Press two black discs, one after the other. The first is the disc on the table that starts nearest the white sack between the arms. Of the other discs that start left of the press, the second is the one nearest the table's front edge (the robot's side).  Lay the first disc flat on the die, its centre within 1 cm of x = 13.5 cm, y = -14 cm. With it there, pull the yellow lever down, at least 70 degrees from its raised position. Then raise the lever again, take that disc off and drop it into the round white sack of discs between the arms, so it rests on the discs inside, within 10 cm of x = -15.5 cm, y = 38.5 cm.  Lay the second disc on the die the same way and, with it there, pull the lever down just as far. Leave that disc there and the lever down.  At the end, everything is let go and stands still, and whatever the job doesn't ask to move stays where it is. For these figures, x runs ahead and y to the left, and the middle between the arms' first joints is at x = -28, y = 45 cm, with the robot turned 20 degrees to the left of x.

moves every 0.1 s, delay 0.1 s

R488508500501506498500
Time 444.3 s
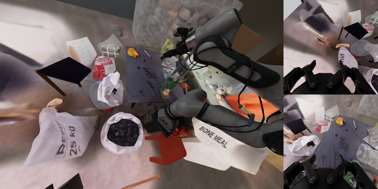C556 R566580385471587540582501558089e644535254 L349584231472589537581501559089e453533123

R476517500503513497500
R473518500503514496500
R470524501504518496494
R470527502504521496494
R476522504504518497500
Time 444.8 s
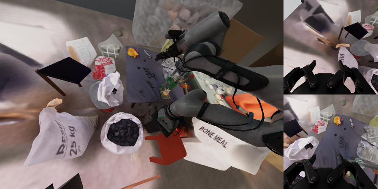C556 R557586383480587545588497547086e638531254 L349584231472589537581501559089e453533123

R477526503505519497500
R476530502505521498500
R481525502504518498500
R483530500505519498495
R485534499506520499495
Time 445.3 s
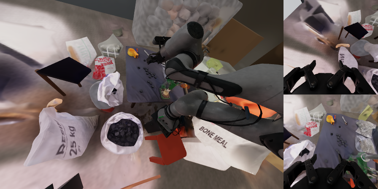C556 R548596382495585553596490525083e625526254 L349584231472589537581501559089e453533123

R488529500506517499500
R491533498506518499500
R493536497507519499500
R494532498507517500500
R496536497507517499495
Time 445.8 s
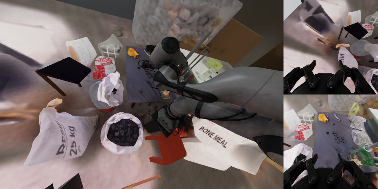C556 R544609379509581557599487503079e612523254 L349584231472589537581501559089e453533123

R498539497508518499495
R499533498507516499500
R498536497508517499500
R498537497508518499500
R496531498507516500500
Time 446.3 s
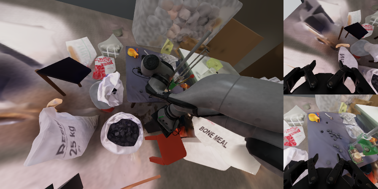C556 R544623376524576560597485481073e598524254 L349584231472589537581501559089e453533123

R495534498507517499494
R495536497507519499494
R496530498506516499495
R497533496506518499500
R499535495507521498500
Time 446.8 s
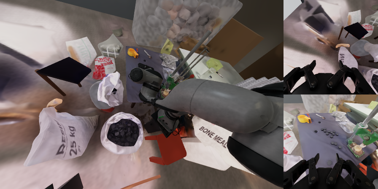C556 R544637374537571561591487460067e583526255 L349584231472589537581501559089e453533123

R498528495506517498500
R498531494506519498495
R499533494507521499495e453522511
R500538493509524498500e447531510
R500539495510525497500
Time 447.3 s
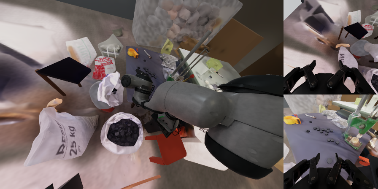C556 R545650371550566556580490441062e568531259 L349584231472589537581501559089e453533123

R500527499509519497500
R499524500509517496500
R500521500508516496500
R499522498508516497500
R498517500507512497500
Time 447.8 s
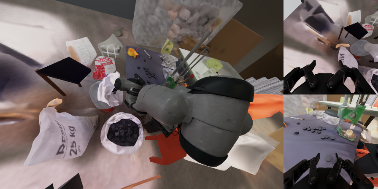C556 R546661369563561548564494423062e554540263 L349584231472589537581501559089e453533123

R499515501506511497500
R499513500505510497500
R499513499505510498500
R498512499504510498500
R498512499504509498500
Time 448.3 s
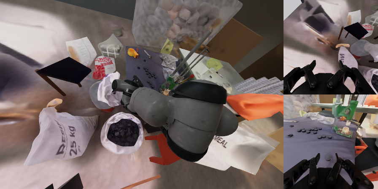C556 R547666368569558543555497416062e548547263 L349584231472589537581501559089e453533123

R498512499504509498500e484525500
R498512499504508498500e485525500
R498510500503507498500
R498507501503505497500
R498505501502504498500
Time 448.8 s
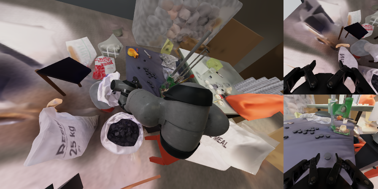C556 R547669368573556539548499412062e545551264 L349584231472589537581501559089e453533123

R498504500501503498500
R498503499501503499500
R498503499
R498503499
R499502500
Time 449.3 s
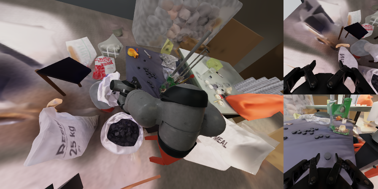C556 R547670368574555538546500411062e544553264 L349584231472589537581501559089e453533123

hold
hold
hold
hold
hold
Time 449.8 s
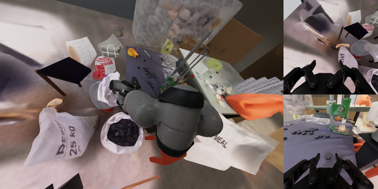C556 R546670368575554538545500411062e543555264 L349584231472589537581501559089e453533123

hold
R504506502
R508511505
R511515507
R510514509
R508514510
R506513509
R504513507500497501500
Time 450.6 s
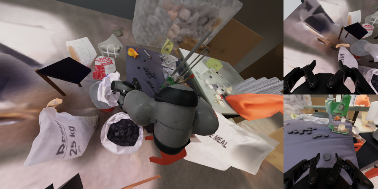C556 R550674369576554536543499410062e541557266 L349584231472589537581501559089e453533123

R504512507500497501500
R504512507500497502500
R504512507501498502500
R503510507
R502507506
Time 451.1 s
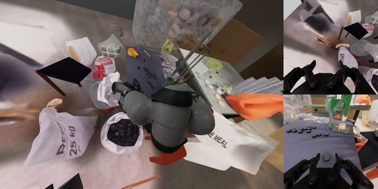C556 R551677369576553537544499410062e539559266 L349584231472589537581501559089e453533123

R500505506500498502500
R499504505500498502500
R499503505500498502500
R500503504
R501501502
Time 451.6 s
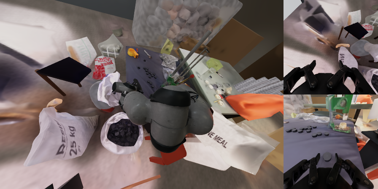C556 R551679371576554537544500410062e539560267 L349584231472589537581501559089e453533123

hold
hold
hold
hold
hold
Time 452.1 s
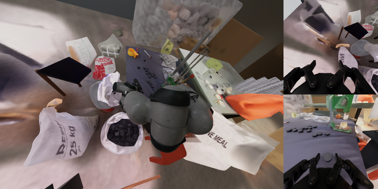C556 R551679371575554538545500411062e539560267 L349584231472589537581501559089e453533123

hold
R500499499500499500460
R500499499500499500460
R500499499500499500460
R500499499500499500466
R500499499500500500475
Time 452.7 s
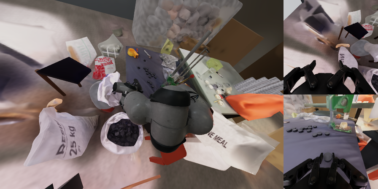C556 R551679371575554538545500411037e539560266 L349584231472589537581501559089e453533123

R500499499500500500482
R500499500499500500482
R500499500499500500482
R503487500
R505475501499501500490
R516462501499504500490
R526454500499507500490
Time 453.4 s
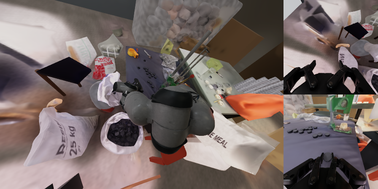C556 R552676372575554539545501411033e540559266 L349584231472589537581501559089e453533123

R539460497498511499490
R547469494498513499490e511477503
R549478493498514499490e506483506
R550486494498514498490
R549492493498514499490
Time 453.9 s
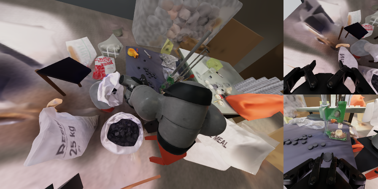C556 R566665373578555529534502406033e544551266 L349584231472589537581501559089e453533123

R549496494498514499490
R535498495498511500490
R534500498498510500490
R536501500498509501490
R542502501498509502490
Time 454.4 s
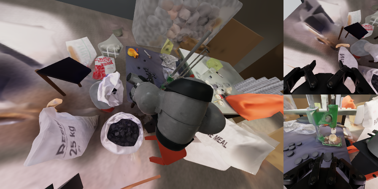C556 R582663371583553519521501402033e543550268 L349584231472589537581501559089e453533123

R532502502498507502490e494502511
R534502503498506502490e493503510
R535501504499505502490
R542501506499504501490
R533500506
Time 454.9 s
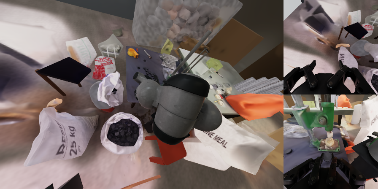C556 R596664371583554511513500401033e541550272 L349584231472589537581501559089e453533123

R536500507
R538501507
R542501508500502500490
R534501506
R531503506e488514513
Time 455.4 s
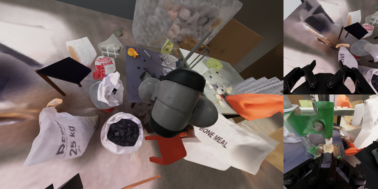C556 R610664372583555509511500401033e539550276 L349584231472589537581501559089e453533123

R527505506e487516512
R526505507
R525503508
R519502507
R516503507
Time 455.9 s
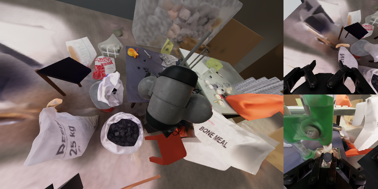C556 R619665373583556508510500400033e537552280 L349584231472589537581501559089e453533123

R513503506
R513504506
R513504506
R514504506
R514504506e490517508
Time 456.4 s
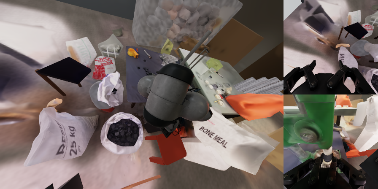C556 R623666373583556508510500400033e535553283 L349584231472589537581501559089e453533123

R511503506e491517505
R509502505
R507501505
R506500505
R505500504
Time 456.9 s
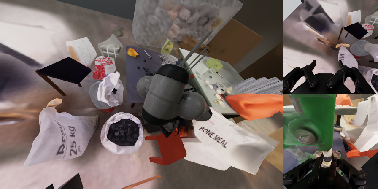C556 R625666374582556508510500400033e534555284 L349584231472589537581501559089e453533123

R505500504
R504501504
R503501504
R501501503
R498501503
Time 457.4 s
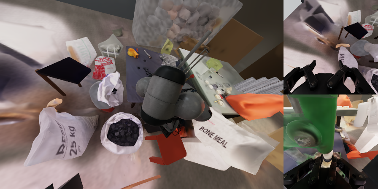C556 R626666374583554508510500400033e533557285 L349584231472589537581501559089e453533123

R497501502
R497501500
R497501500
R497501500
R497501500
R497501500
R497501500
R497501500
R497501500
R497501500
R497501500
R497502500
R497502500
R498503500
R498504500
R499503500500500500516
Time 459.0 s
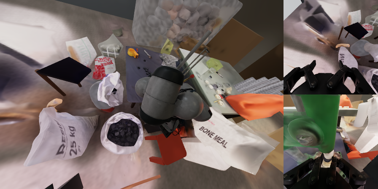C556 R626667375584554508510500400033e532558285 L349584231472589537581501559089e453533123

R500502500500500500516
R504500499500500500516
R507499497500501499508
R509498496e499503498
R509498496
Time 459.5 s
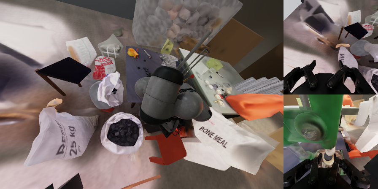C556 R624668376583555509511500401050e533558285 L349584231472589537581501559089e453533123

R495490495
R480483495
R476482496
R465467497499497501507
R461455496498495502507
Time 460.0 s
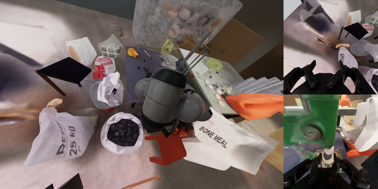C556 R621665375583555508509500400050e535557280 L349584231472589537581501559089e453533123

R461440496495493506505e547469438
R464434492492491508500
R473430488490490510500
R480429486490489511500
R489429484490489511500
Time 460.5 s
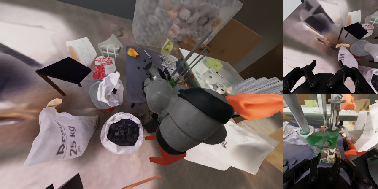C556 R607643376577562513519497402056e549550260 L349584231472589537581501559089e453533123

R494428485490488510500
R501426484491488509500
R505424484493487509500
R510423482494487509500
R513423480494486510500
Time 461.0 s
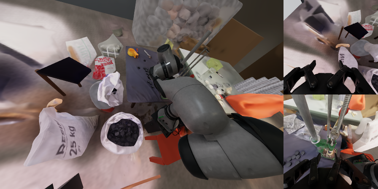C556 R603617373564575516535490407056e568547244 L349584231472589537581501559089e453533123

R515424478494485510500
R518425476495485511500
R522428474495484512500
R525431471495484512500
R530438469495483513500
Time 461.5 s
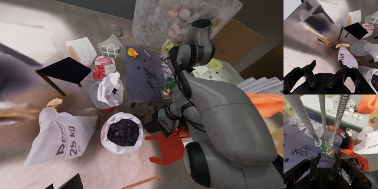C556 R608588368547585523553493416056e578554235 L349584231472589537581501559089e453533123

R534443468495482515500
R538458470495481515500
R541470472495482516500e539491493
R533484479495486512500e534491495
R534498483495486512500
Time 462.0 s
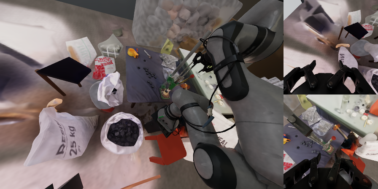C556 R621569359524592530572504431056e586555231 L349584231472589537581501559089e453533123

R537508487494484513500
R530510490494487510500
R531518497493487511500
R532525503492486512500
R529524504491488510500
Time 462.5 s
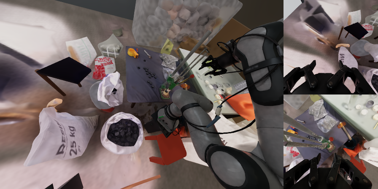C556 R632570356505594533582515444056e595554230 L349584231472589537581501559089e453533123

R528528514491488510500
R526531523491487510500
R526533529492487509500
R522537533491488509500
R519539534491490507500
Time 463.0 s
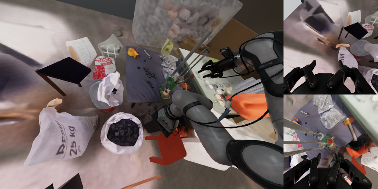C556 R639579360487595528587524457056e605544235 L349584231472589537581501559089e453533123

R515537532492491505500
R513532526493493503500
R510529519494496501500
R508526514495498500500
R506525511495499500500
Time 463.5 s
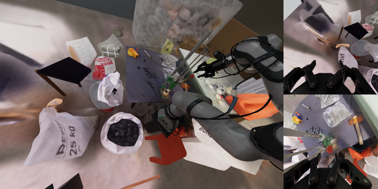C556 R642589370477595522589529464056e615533243 L349584231472589537581501559089e453533123

R504524509496499499500
R503523508496499499500
R501522507497499499500
R501522505497499499500
R501522505497498499500
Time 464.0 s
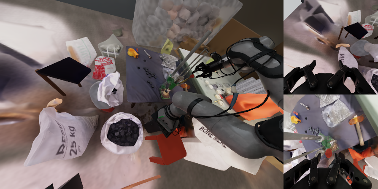C556 R643592373477595520588529464056e616530247 L349584231472589537581501559089e453533123

R501523505497498499500
R500521504497499499500
R500518503497499499500
R501515501497499499500
R501514501
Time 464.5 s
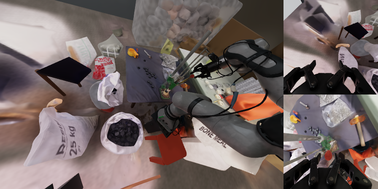C556 R643595374477595520589529464056e617529248 L349584231472589537581501559089e453533123

R501513501
R501513501
R500511501
R500508501
R500504500
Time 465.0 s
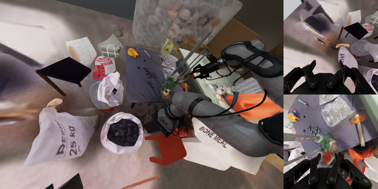C556 R643598374477596518589528465056e619528249 L349584231472589537581501559089e453533123

hold
hold
hold
hold
hold
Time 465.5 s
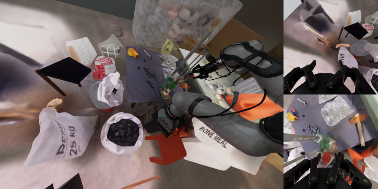C556 R643599374477596517589528465056e619528250 L349584231472589537581501559089e453533123

hold
hold
hold
hold
R500498500501500500460
R500499500500500500460
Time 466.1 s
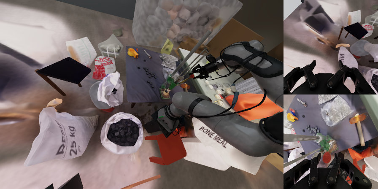C556 R643599374477596517589528464055e619528249 L349584231472589537581501559089e453533123

R500499500500500500462
R500500499500500500472
R500500499500500500482
R501501499500500500485
R501501499500500500485
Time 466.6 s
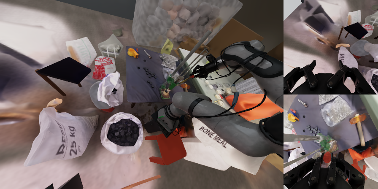C556 R643598375477596518589528464031e619529248 L349584231472589537581501559089e453533123

R501501499500500500485
R501505486501497503490
R501509472502495507490
R502515459503491511490
R502521449503487513490
R503523450502487513490
R503528452502485512490
R503532454501483510490
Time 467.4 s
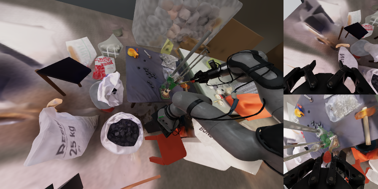C556 R644603363464591518588540474031e619536242 L349584231472589537581501559089e453533123

R503534456500482509490
R503535462499482508490
R503534467499483506490
R503534471499483505490
R503534474498483504490
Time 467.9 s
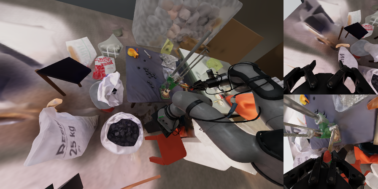C556 R644613350452587511587549490031e620541238 L349584231472589537581501559089e453533123

R503539475498480503490
R503544476497478503490
R503543479496478502490
R503543484496478501490
R502540488497480500490
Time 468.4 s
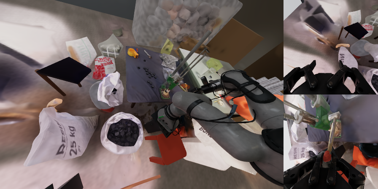C556 R645627341449586500586551508031e625542239 L349584231472589537581501559089e453533123

R502537491498481499490
R502531494499484499490
R502527497499487499490
R502523499500489499490
R502520500500490499490e514492513
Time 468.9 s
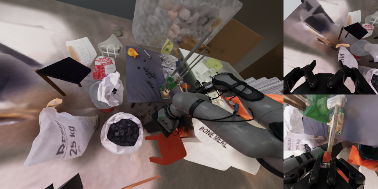C556 R645638339452587489585549520031e632539243 L349584231472589537581501559089e453533123

R502517500501491499490e513494511
R501515501501492500490
R501514501501492500490
R501513501501492500490
R501513501501492500490
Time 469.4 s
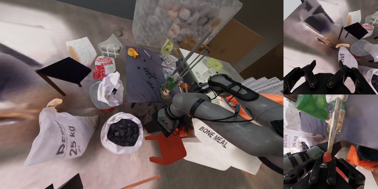C556 R645643338455588485584547525031e635538245 L349584231472589537581501559089e453533123

R501510501501493500490
R501507501501494501490
R501505501501495501490
R501505501501495501490
R501505501501495501490
R501505501501495501490
R501505501501495501490
R501505501501495501490
R500489501501501503490
R499473501501507506490
R499454505502515507490
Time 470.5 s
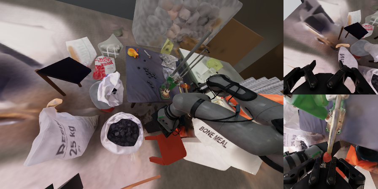C556 R645645338456588484584547527031e635538246 L349584231472589537581501559089e453533123

R498436510502523508490
R498435514503523506490
R498440517504521504490
R497446519505518503490
R497449521505517502490
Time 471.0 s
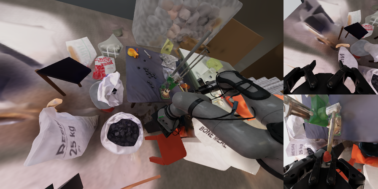C556 R645630340450587495586550507030e626538242 L349584231472589537581501559089e453533123

R497450525505516501490
R496452528505516500490
R496453530506516499490
R496453532506516498490
R495450543506518495490
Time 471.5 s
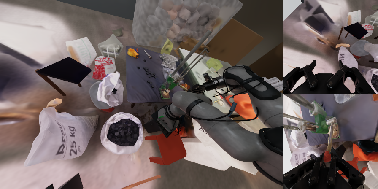C556 R645618346453588505588547491030e621540239 L349584231472589537581501559089e453533123

R494447553506520493490
R493451559505519491490
R493457561504516490490
R493466554503512492490
R492473556501509493490
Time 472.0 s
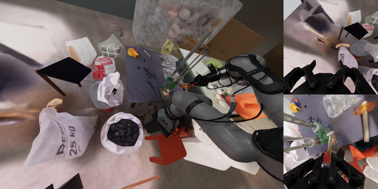C556 R644605359468594515589535472030e618538240 L349584231472589537581501559089e453533123

R491477559500508493490
R491481553500506495490
R491486551501503498490
R490490549
R491493540502500503490
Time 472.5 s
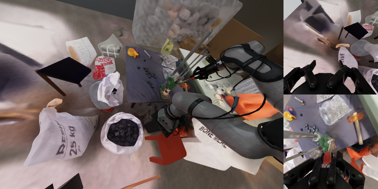C556 R644599372480597516590525463030e620531247 L349584231472589537581501559089e453533123

R491495533502499503490
R493498515502499503490
R494500501503499503490
R494499500503499503527
R494499500503499503527
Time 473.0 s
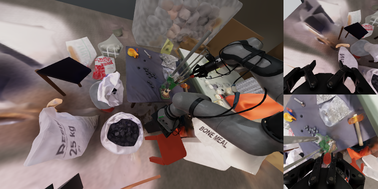C556 R644598376480597515589524463030e622528251 L349584231472589537581501559089e453533123

R494499500503499503526
R494500501502499503517
R498486493502499502508
R502471484
R501456469503502498500
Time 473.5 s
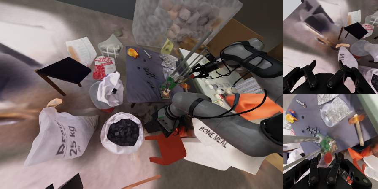C556 R643597375479596518589526462056e620530248 L349584231472589537581501559089e453533123

R498444456503505495500
R487441449504510490500
R477442447505515487500
R465449456505519485500
R457457466505521484500
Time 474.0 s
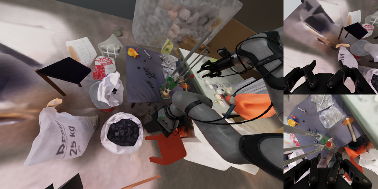C556 R641578362491597524587520455056e609541237 L349584231472589537581501559089e453533123

R452473481503521483500
R451484492502521483500
R464495497500516488500
R467507502499515489500
R467515507499516490500
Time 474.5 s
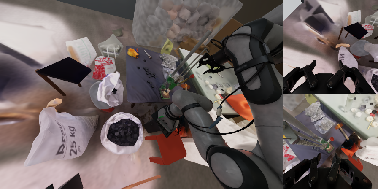C556 R626568357518594530577505437056e594553230 L349584231472589537581501559089e453533123

R471515508499514491500
R473522512500514490500
R476528515501513490500
R476534517502514490500
R478540517502514490506
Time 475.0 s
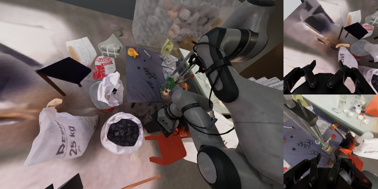C556 R615575361535590526566496425056e588555231 L349584231472589537581501559089e453533123

R480542517502513490506
R482544516501512490505
R486533513500509493500
R487534512500509494500
R487537512501509494500
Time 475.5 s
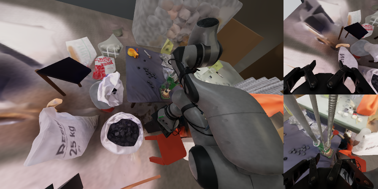C556 R610589365550584522553491416062e582555233 L349584231472589537581501559089e453533123

R485543513502509494500
R487535510501507495500
R488537509501507495500
R488540510501507495500
R487547510501508494500
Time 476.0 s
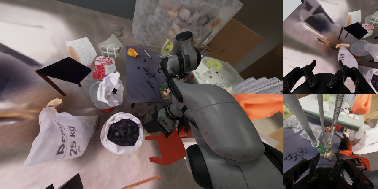C556 R608602369559578520543490410063e577553236 L349584231472589537581501559089e453533123

R489538508500506495500
R490540507500507495500
R490543507501507496500
R489550507502507495500
R490542505501505496500
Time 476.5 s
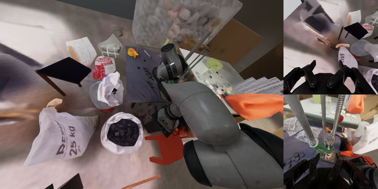C556 R607616372567572517534491406063e571548241 L349584231472589537581501559089e453533123

R491543504501506496500
R492546503501506497500
R493552503502507496500
R492543502501505498500
R494545501501505498500
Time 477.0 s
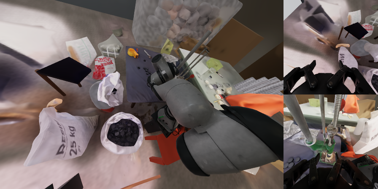C556 R609630373575565515525493403063e562545250 L349584231472589537581501559089e453533123

R494547501501506498500
R495553501502506497500e463501542
R492543501501505498500e469503534
R494543501501505498500
R496544501502505498500
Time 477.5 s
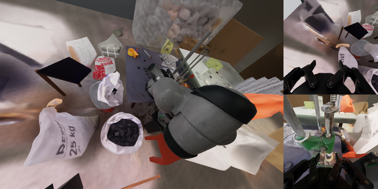C556 R613644374580559512518496402063e551545262 L349584231472589537581501559089e453533123

R499550500503506498500
R497542500502504499500
R501537502501503500500
R504531504
R506529504501501501500
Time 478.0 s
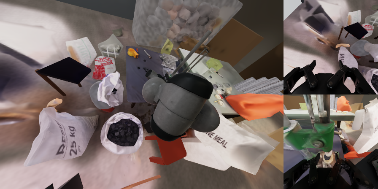C556 R619656373584554509512499401063e540550273 L349584231472589537581501559089e453533123

R506526505e483517522
R504522505e485518517
R501519505501500500500
R498516506
R496515506
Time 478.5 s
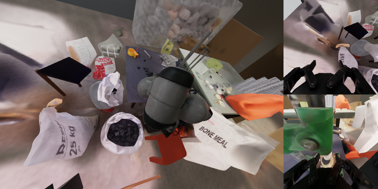C556 R626662373584553508508501400063e535554281 L349584231472589537581501559089e453533123

R494515506499498502500
R493515506498498502500
R494515506498498502500
R493514505498498502500
R490513505498498502500
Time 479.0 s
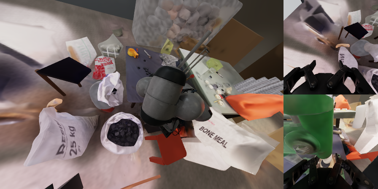C556 R629664374585552508508502400063e533557284 L349584231472589537581501559089e453533123

R488512505498497503500
R486511505498497503500
R486510505498497503500e499505498
R486510504498497502500e499505498
R488508504498498502500
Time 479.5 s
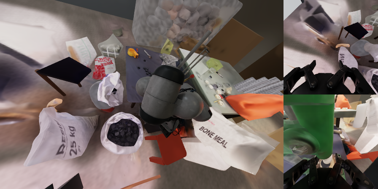C556 R629665374584553508508502400063e533557286 L349584231472589537581501559089e453533123

R491505504
R496502502
hold
hold
hold
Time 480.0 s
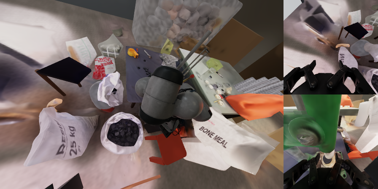C556 R626667375583555509511500401063e532558285 L349584231472589537581501559089e453533123

hold
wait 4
R499500499500500500460
R499500499500500500460
R499500499500500500460
R499500499500500500465
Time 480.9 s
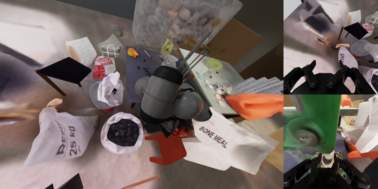C556 R627667375583555509510500401045e532558286 L349584231472589537581501559089e453533123

R499500499500500500475
R499500501500499500482
R499500501500499500482
R499500501500499500482
R496498501
R493496501
R483496499
R473495498
R461493497
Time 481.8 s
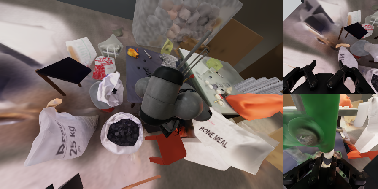C556 R625667375583555508510500401033e533558284 L349584231472589537581501559089e453533123

R454492496e513498463
R463492496e511499470
R465488491
R467483487502499500490
R464480483
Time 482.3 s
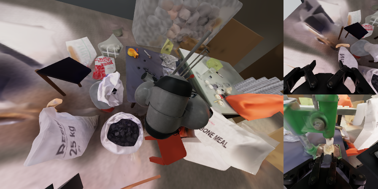C556 R610666373583556509512497401033e537557273 L349584231472589537581501559089e453533123

R472483486503498500490
R472486480502497500490e528487465
R472488474501496501490
R468488469501495501490
R474490473501496502490
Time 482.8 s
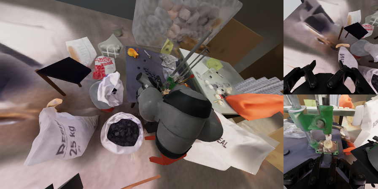C556 R598661368582556514518498402033e545555260 L349584231472589537581501559089e453533123

R474492470500496502490
R475493468500495502490
R473493464500495503490e542479475
R479493469500496502490e537482480
R478494468500495502490
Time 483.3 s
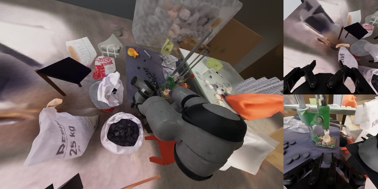C556 R586660358579558521528497404033e558551249 L349584231472589537581501559089e453533123

R477495466500495503490
R473496463500495503490
R478497468500496503490
R477498467499496503490
R476498466499495503490
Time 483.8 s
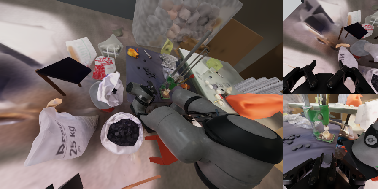C556 R575659347575560529538497408033e571548242 L349584231472589537581501559089e453533123

R473498462499495504490e534488492
R478498467499496504490e529490494
R478498466500496503490
R478499466500495503490
R474500463500494504490
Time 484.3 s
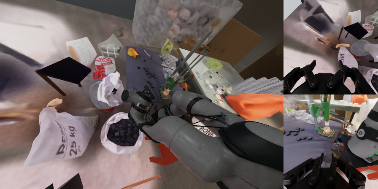C556 R565659336569563535548496412033e582546238 L349584231472589537581501559089e453533123

R479500468499496503490
R479501466499496503490
R479502465499495503490
R476503461499494504490
R482503467499496503490
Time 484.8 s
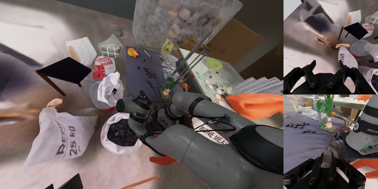C556 R555660324563566541557496418033e589545236 L349584231472589537581501559089e453533123

R482505465500495503490
R482506464500494503490e514499498
R479507461499493503490
R483506467500495503490
R483507467500495503490
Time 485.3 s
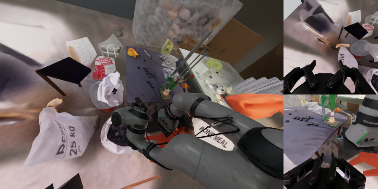C556 R546663312555569546567496426033e594544235 L349584231472589537581501559089e453533123

R481508467500494503490
R478510464500493503490
R482508470501495503490
R480511470501495504490
R479513470501494504490
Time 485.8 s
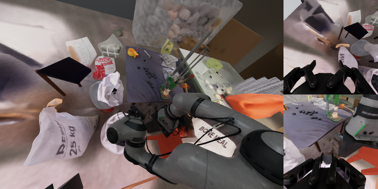C556 R538666299549572550575496434033e597546234 L349584231472589537581501559089e453533123

R475516468501493505490
R478514477502495505490
R477519479502496505490e497520489
R475524480502497505490
R472528479502497505490
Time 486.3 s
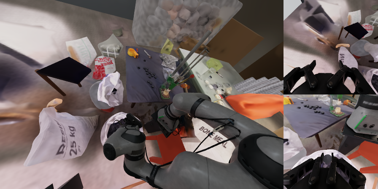C556 R533672287543574553581496441033e597549232 L349584231472589537581501559089e453533123

R471534481502498504490
R472539483502500504490
R475536488503501504490
R477536490503502504490
R477537490503502504490
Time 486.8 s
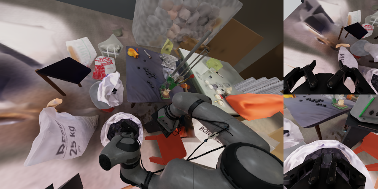C556 R526684279540574554583496444033e593558229 L349584231472589537581501559089e453533123

R479534491502502504490
R481531493502502504490
R484520497502502504514e490520496
R487511498502502504514e494513498
R488503499501502504514
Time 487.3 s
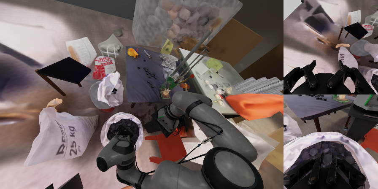C556 R523695276540573555583497444037e588567227 L349584231472589537581501559089e453533123

R491500498501502504507
R496479506501502503500
R501460515502502502500
R510444527503502501500
R522434536504502499500
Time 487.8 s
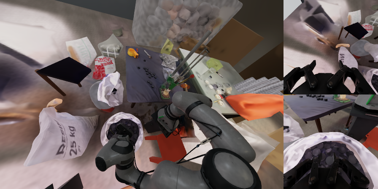C556 R521692278539573556583500444047e589567227 L349584231472589537581501559089e453533123

R533435544503501497500e533457509
R540441551502501496500e535459510
R541453552502500496500
R540464550502500496500
R537472547502499497500
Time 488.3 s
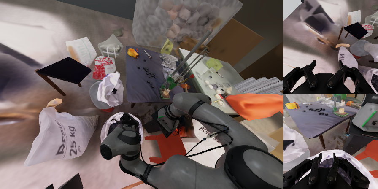C556 R529673294541570559581501442047e597559228 L349584231472589537581501559089e453533123

R527480535
R524483536
R524485538501498499500
R527485543
R523487536501498498500
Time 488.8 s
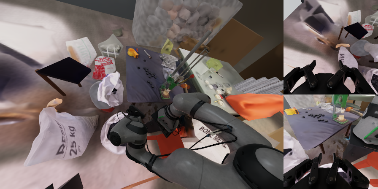C556 R537667308543567561581501441047e601556229 L349584231472589537581501559089e453533123

R524489537501498498500
R525490539501497498500
R527491543501497498500
R524491537
R525492538
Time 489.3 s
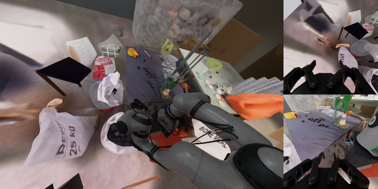C556 R545665321544565562581501441047e602555229 L349584231472589537581501559089e453533123

R526494539500498498500e500495502
R528495543e496497502
R524497536500499499500
R523499539501499499500
R524500541
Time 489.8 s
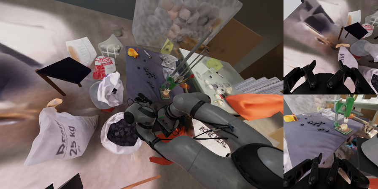C556 R553663334545563564581500442047e601555229 L349584231472589537581501559089e453533123

R526501546501499498500
R523500540
R524500541502499498500
R524501543502499498500e476512499
R526501547502498498500
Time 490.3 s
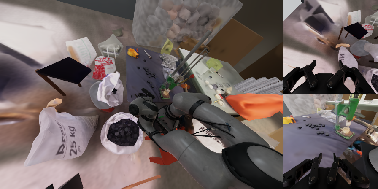C556 R560664347546562564581500441047e594556229 L349584231472589537581501559089e453533123

R523499541502498498500
R523498542503498498500
R524500543503498498500
R526501546503498498500
R524500539502499498500e463518507
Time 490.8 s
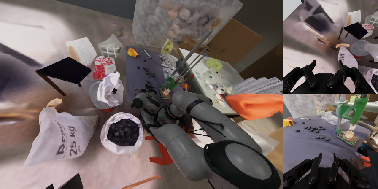C556 R567665360546560566582501442047e583560230 L349584231472589537581501559089e453533123

R524501540502499497500e457520511
R524501542502498497500
R525502545503498497500
R523502539503499498500
R521503535502499498500
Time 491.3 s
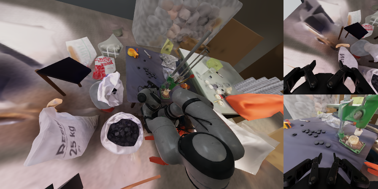C556 R575667374547557567581501442047e567566236 L349584231472589537581501559089e453533123

R516505529e461517524
R512506525e467517521
R509505522502498498500
R507503520502498498500
R506501517502497498500e481512515
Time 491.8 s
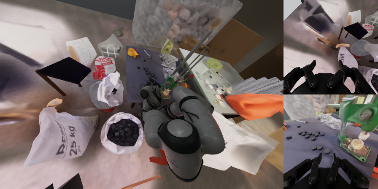C556 R581669383548557567581500441047e553570244 L349584231472589537581501559089e453533123

R505500516502497498500
R505500514502498499500
R505500513
R504500513
R504500512
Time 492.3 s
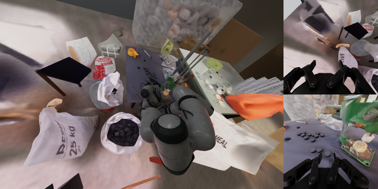C556 R583670387549556567581500441047e548573248 L349584231472589537581501559089e453533123

R502499509
R501498507e495505504
R500498505
R499497504501497499500
R500497504501497498500
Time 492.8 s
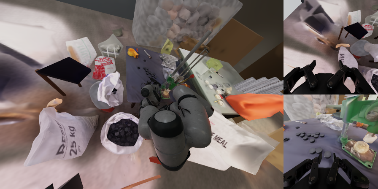C556 R584671388549556567581501441047e545574251 L349584231472589537581501559089e453533123

R500497504
R500497503
R500498502
hold
hold
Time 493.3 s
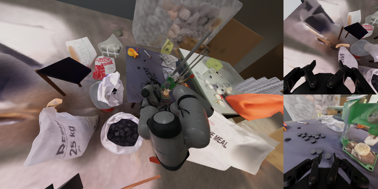C556 R584670390548554569582500443047e545575251 L349584231472589537581501559089e453533123

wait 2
R503507503
R505512506
R507515509
R507513509
R505512509
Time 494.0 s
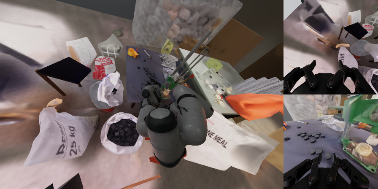C556 R585673391547554570583500444047e542576254 L349584231472589537581501559089e453533123

R503511507e488508516
R501511505e491509512
R501511505
R501510505
R501510506
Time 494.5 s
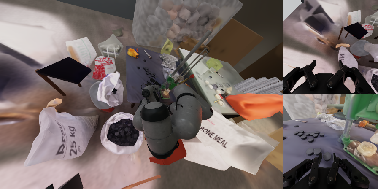C556 R587676393548555569582500443047e537578261 L349584231472589537581501559089e453533123

R501508505
R500505504
R499503503
R498502502
R498501501
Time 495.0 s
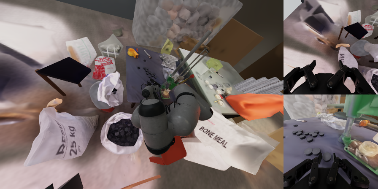C556 R588678394548554569582499443047e535580264 L349584231472589537581501559089e453533123

R498501501
hold
hold
hold
hold
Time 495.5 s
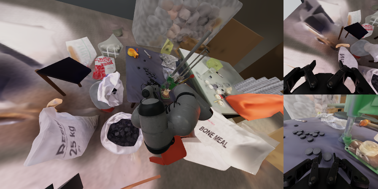C556 R587679394548554569582500443047e535580264 L349584231472589537581501559089e453533123

hold
hold
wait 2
R499500499500500500468
R499499499500500500468
R500499499500500500471
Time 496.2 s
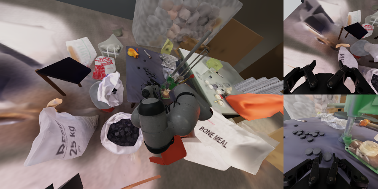C556 R587679394548554569582500443039e535580265 L349584231472589537581501559089e453533123

R500499499500500500481
R500499499500500500482
R500499499500500500482
R500499499500500500482
hold
R502486499500502500490
R503473499500503500490
R510461493500511500490
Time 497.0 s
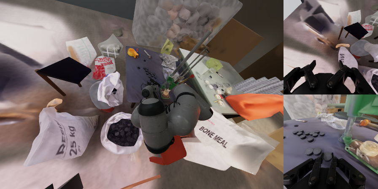C556 R587678394548554569582500443033e536579263 L349584231472589537581501559089e453533123

R517455484499517500490
R521461477499522500490
R524468473501526499490e535508456
R528479473502528498490e523515471
R529484476503530497490
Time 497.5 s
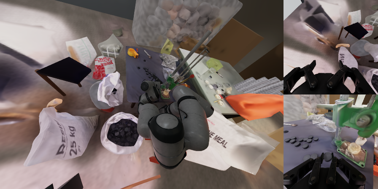C556 R591667388561558555568499427033e546577250 L349584231472589537581501559089e453533123

R530488479504531497490
R528491480504531497490
R528494479503531497490
R530496479503532497490
R537497481502530498490
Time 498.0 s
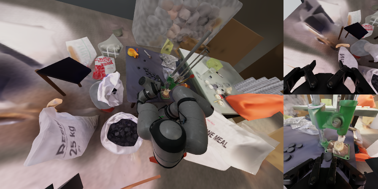C556 R600664379576556532539499408033e547581248 L349584231472589537581501559089e453533123

R543497484502528498490
R540497487501522497490
R538498492501516497490
R533499496501510497490
R530500497501506498490
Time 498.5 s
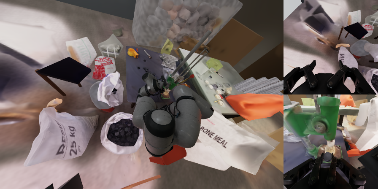C556 R613665374582556512515499401033e539582257 L349584231472589537581501559089e453533123

R528500499501504498490
R523499500501502498490
R521499501
R519499501
R519500501
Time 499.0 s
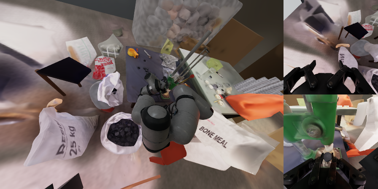C556 R619666374583556509511500401033e537584261 L349584231472589537581501559089e453533123

R519500501
R519500501
R519500501
R517499501
R514498501
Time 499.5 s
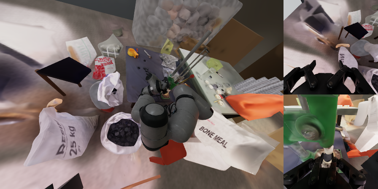C556 R622667374583556509511500401033e536584262 L349584231472589537581501559089e453533123

R511497501
R510497500
R509497500
R508497500
R506498500
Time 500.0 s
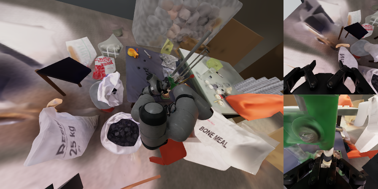C556 R624667374583555509511500401033e535585264 L349584231472589537581501559089e453533123

R503499500
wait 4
R500501500
R501502500
R501503500
R501503500
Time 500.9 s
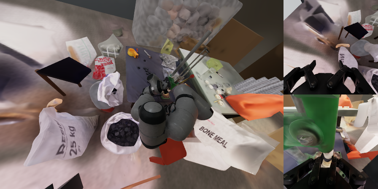C556 R626666374584554509510500401033e535585264 L349584231472589537581501559089e453533123

R501503500500500500516
R500502501501500500516
R500501501501501500516
R500501501501501501508
hold
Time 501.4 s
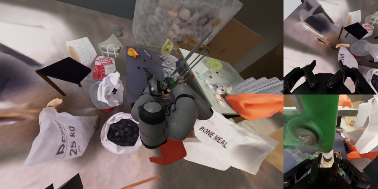C556 R626667374584554509511499401049e535585264 L349584231472589537581501559089e453533123

hold
R486494499
R473486498
R471485497
R463471493498499501507
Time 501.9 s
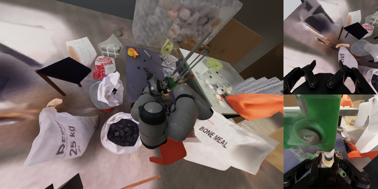C556 R624666376583555510511500401049e535585263 L349584231472589537581501559089e453533123

R459459490497498502507
R459445489495496505505
R462436487493494508500
R472432484490492510500
R480431481488491512500
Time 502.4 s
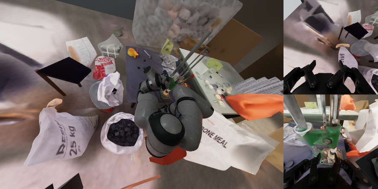C556 R609648378580559514518499402056e543579253 L349584231472589537581501559089e453533123

R489431479488491512500
R494432478488490512500
R499432477488490511500
R503430477489489511500
R508429477490488511500
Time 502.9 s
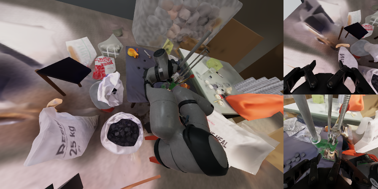C556 R603621375567572518533493406056e555569243 L349584231472589537581501559089e453533123

R511428476491487511500e530489482
R514429474492487511500e531486483
R515431472492486511500
R518434470492485513500
R522436468492484513500
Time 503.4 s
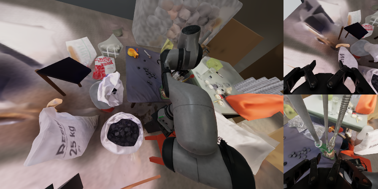C556 R607593370552582524550493414056e564565237 L349584231472589537581501559089e453533123

R528441466492483514500e534477490
R534445465492482515500e537473492
R538460467493482516500
R539473471492482517500
R531487478492486513500
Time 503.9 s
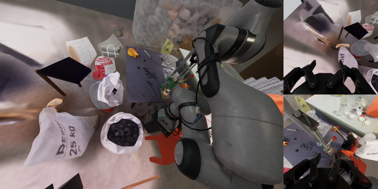C556 R618570360530590532569503428056e573561234 L349584231472589537581501559089e453533123

R533501483491486513500
R537509486490484514500
R530512489490488511500
R531520495490487512500
R532526500490485512500
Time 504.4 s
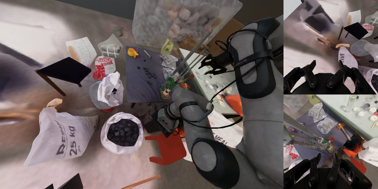C556 R630568356509593534580513442056e582554233 L349584231472589537581501559089e453533123

R529525502490487511500
R528529511490487511500
R526532521490487511500
R525535526490487510500
R522539529490488509500
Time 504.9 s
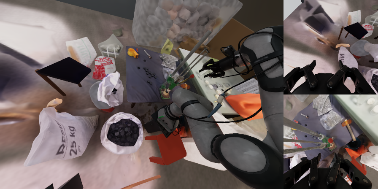C556 R638576359491595530586523455056e592544236 L349584231472589537581501559089e453533123

R518540530490489508500
R515539528490491506500
R512533522491493504500
R509530517492495502500e529472527
R506527512493496501500e523480521
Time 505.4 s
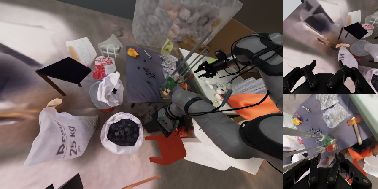C556 R642587369479595524588529463056e604531245 L349584231472589537581501559089e453533123

R504525508494497501500
R503524505495498500500
R503522504495498500500
R502522502496499500500
R501523502496498500500
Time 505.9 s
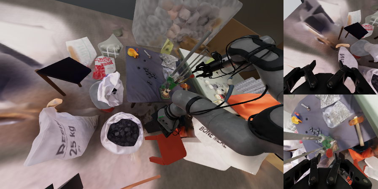C556 R643591373477595522589529464056e607526250 L349584231472589537581501559089e453533123

R500524501496498500500
R499524501496498500500
R499521500496498499500
R500519499496499499500
R500516498496499499500
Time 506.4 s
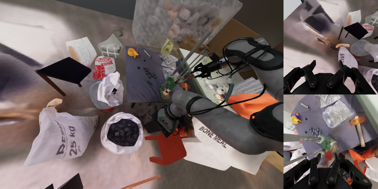C556 R643594375477595521589530464056e608525251 L349584231472589537581501559089e453533123

R500515497496499499500
R500514497496499499500
R500514497496499499500
R500513498496499500500
R500509499
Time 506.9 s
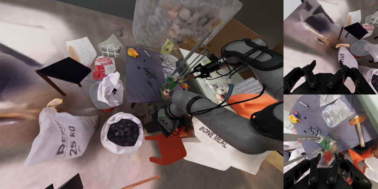C556 R643597374477595520589528465056e609525252 L349584231472589537581501559089e453533123

R500504500
hold
hold
R501497500
R501497500
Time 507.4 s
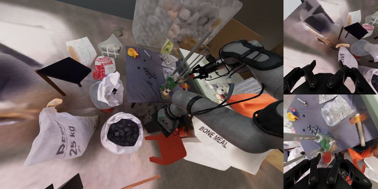C556 R643599374477596517589528465056e611524253 L349584231472589537581501559089e453533123

R501497500
R501497500
R500498499
R500498499
hold
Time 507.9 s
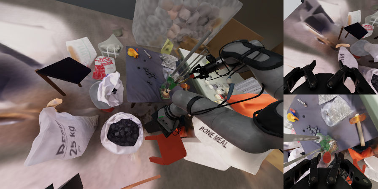C556 R643598374477596518589528464056e611524253 L349584231472589537581501559089e453533123

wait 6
R499501498
R499501498
R499501498499500500460
R499500499500500500460
R499500499500500500462
R499500499500500500472
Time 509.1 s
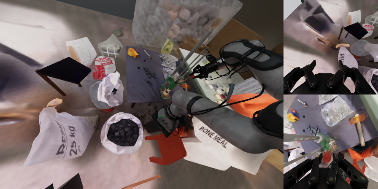C556 R643598374477596518589528464039e611524253 L349584231472589537581501559089e453533123

R499500499500500500482
R500501499500500500485
R500501499500500500485
R500501499500500500485
R500504486501497504490
R501508473502495507490
R501515460503491511490
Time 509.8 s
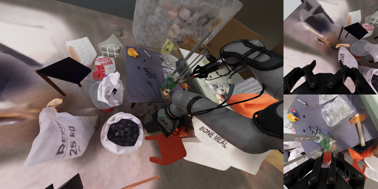C556 R643598374476596518589529465031e611525252 L349584231472589537581501559089e453533123

R502521451503488513490
R502522453504488513490
R502527456503486512490
R502530458503484511490
R503532460502483510490
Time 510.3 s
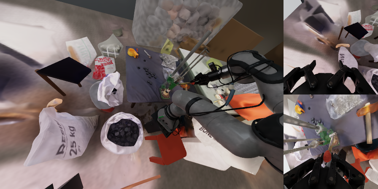C556 R644605359461591516588542477031e611531245 L349584231472589537581501559089e453533123

R502533465501483508490
R502533470501483507490
R502533474500483505490
R502533475499483505490
R502539477498480504490
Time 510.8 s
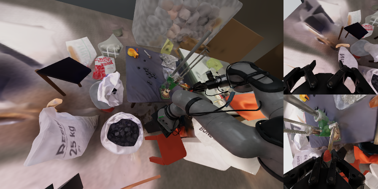C556 R645615347451587509587549493031e614533243 L349584231472589537581501559089e453533123

R502544477497478504490
R502544480497478503490
R502547484497478501490e529482525
R502550487498477499490e529481528
R501546491499480499490
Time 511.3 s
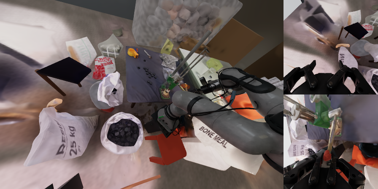C556 R645629340449586495585551511031e621530247 L349584231472589537581501559089e453533123

R501547495500480497490
R501548499501481496490
R501538501501485497490
R500526502501490499490
R500514503502494500526
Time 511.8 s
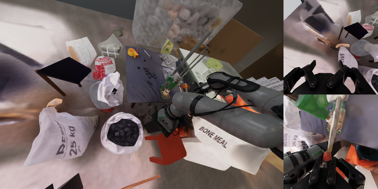C556 R646643338456588484584547527031e628527254 L349584231472589537581501559089e453533123

R500509503502496501526
R500507503503496501525
R501506504503498501516
R502504504502499500507
R502502503
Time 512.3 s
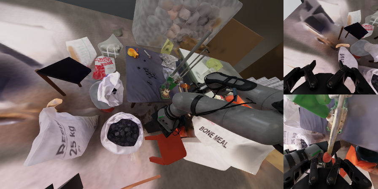C556 R645645338456588482583547531056e629525257 L349584231472589537581501559089e453533123

R507487504
R511472505501501501500
R516450507
R519431506
R514442504
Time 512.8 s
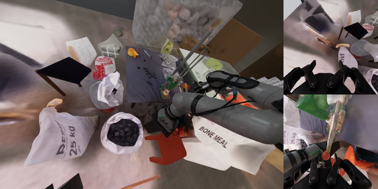C556 R649640340457588483583547531056e629524258 L349584231472589537581501559089e453533123

R508459500
R501477496
R497486494
R496488494
R496488494
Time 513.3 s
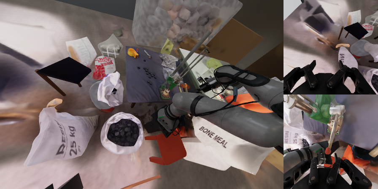C556 R652631342457589483583546532056e628525256 L349584231472589537581501559089e453533123

R498490496
R499492498
R500496499
hold
hold
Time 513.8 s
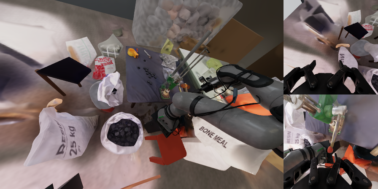C556 R651628340455588484582547531056e626527254 L349584231472589537581501559089e453533123

hold
hold
hold
hold
hold
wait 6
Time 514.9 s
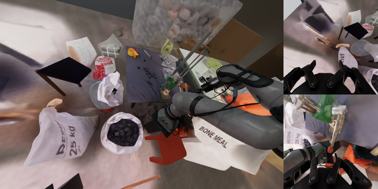C556 R651628340455588484582548531056e626527253 L349584231472589537581501559089e453533123

hold
hold
hold
hold
hold
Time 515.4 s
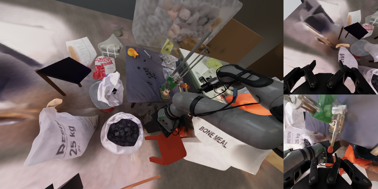C556 R651628340455588484582548531056e626526254 L349584231472589537581501559089e453533123

done
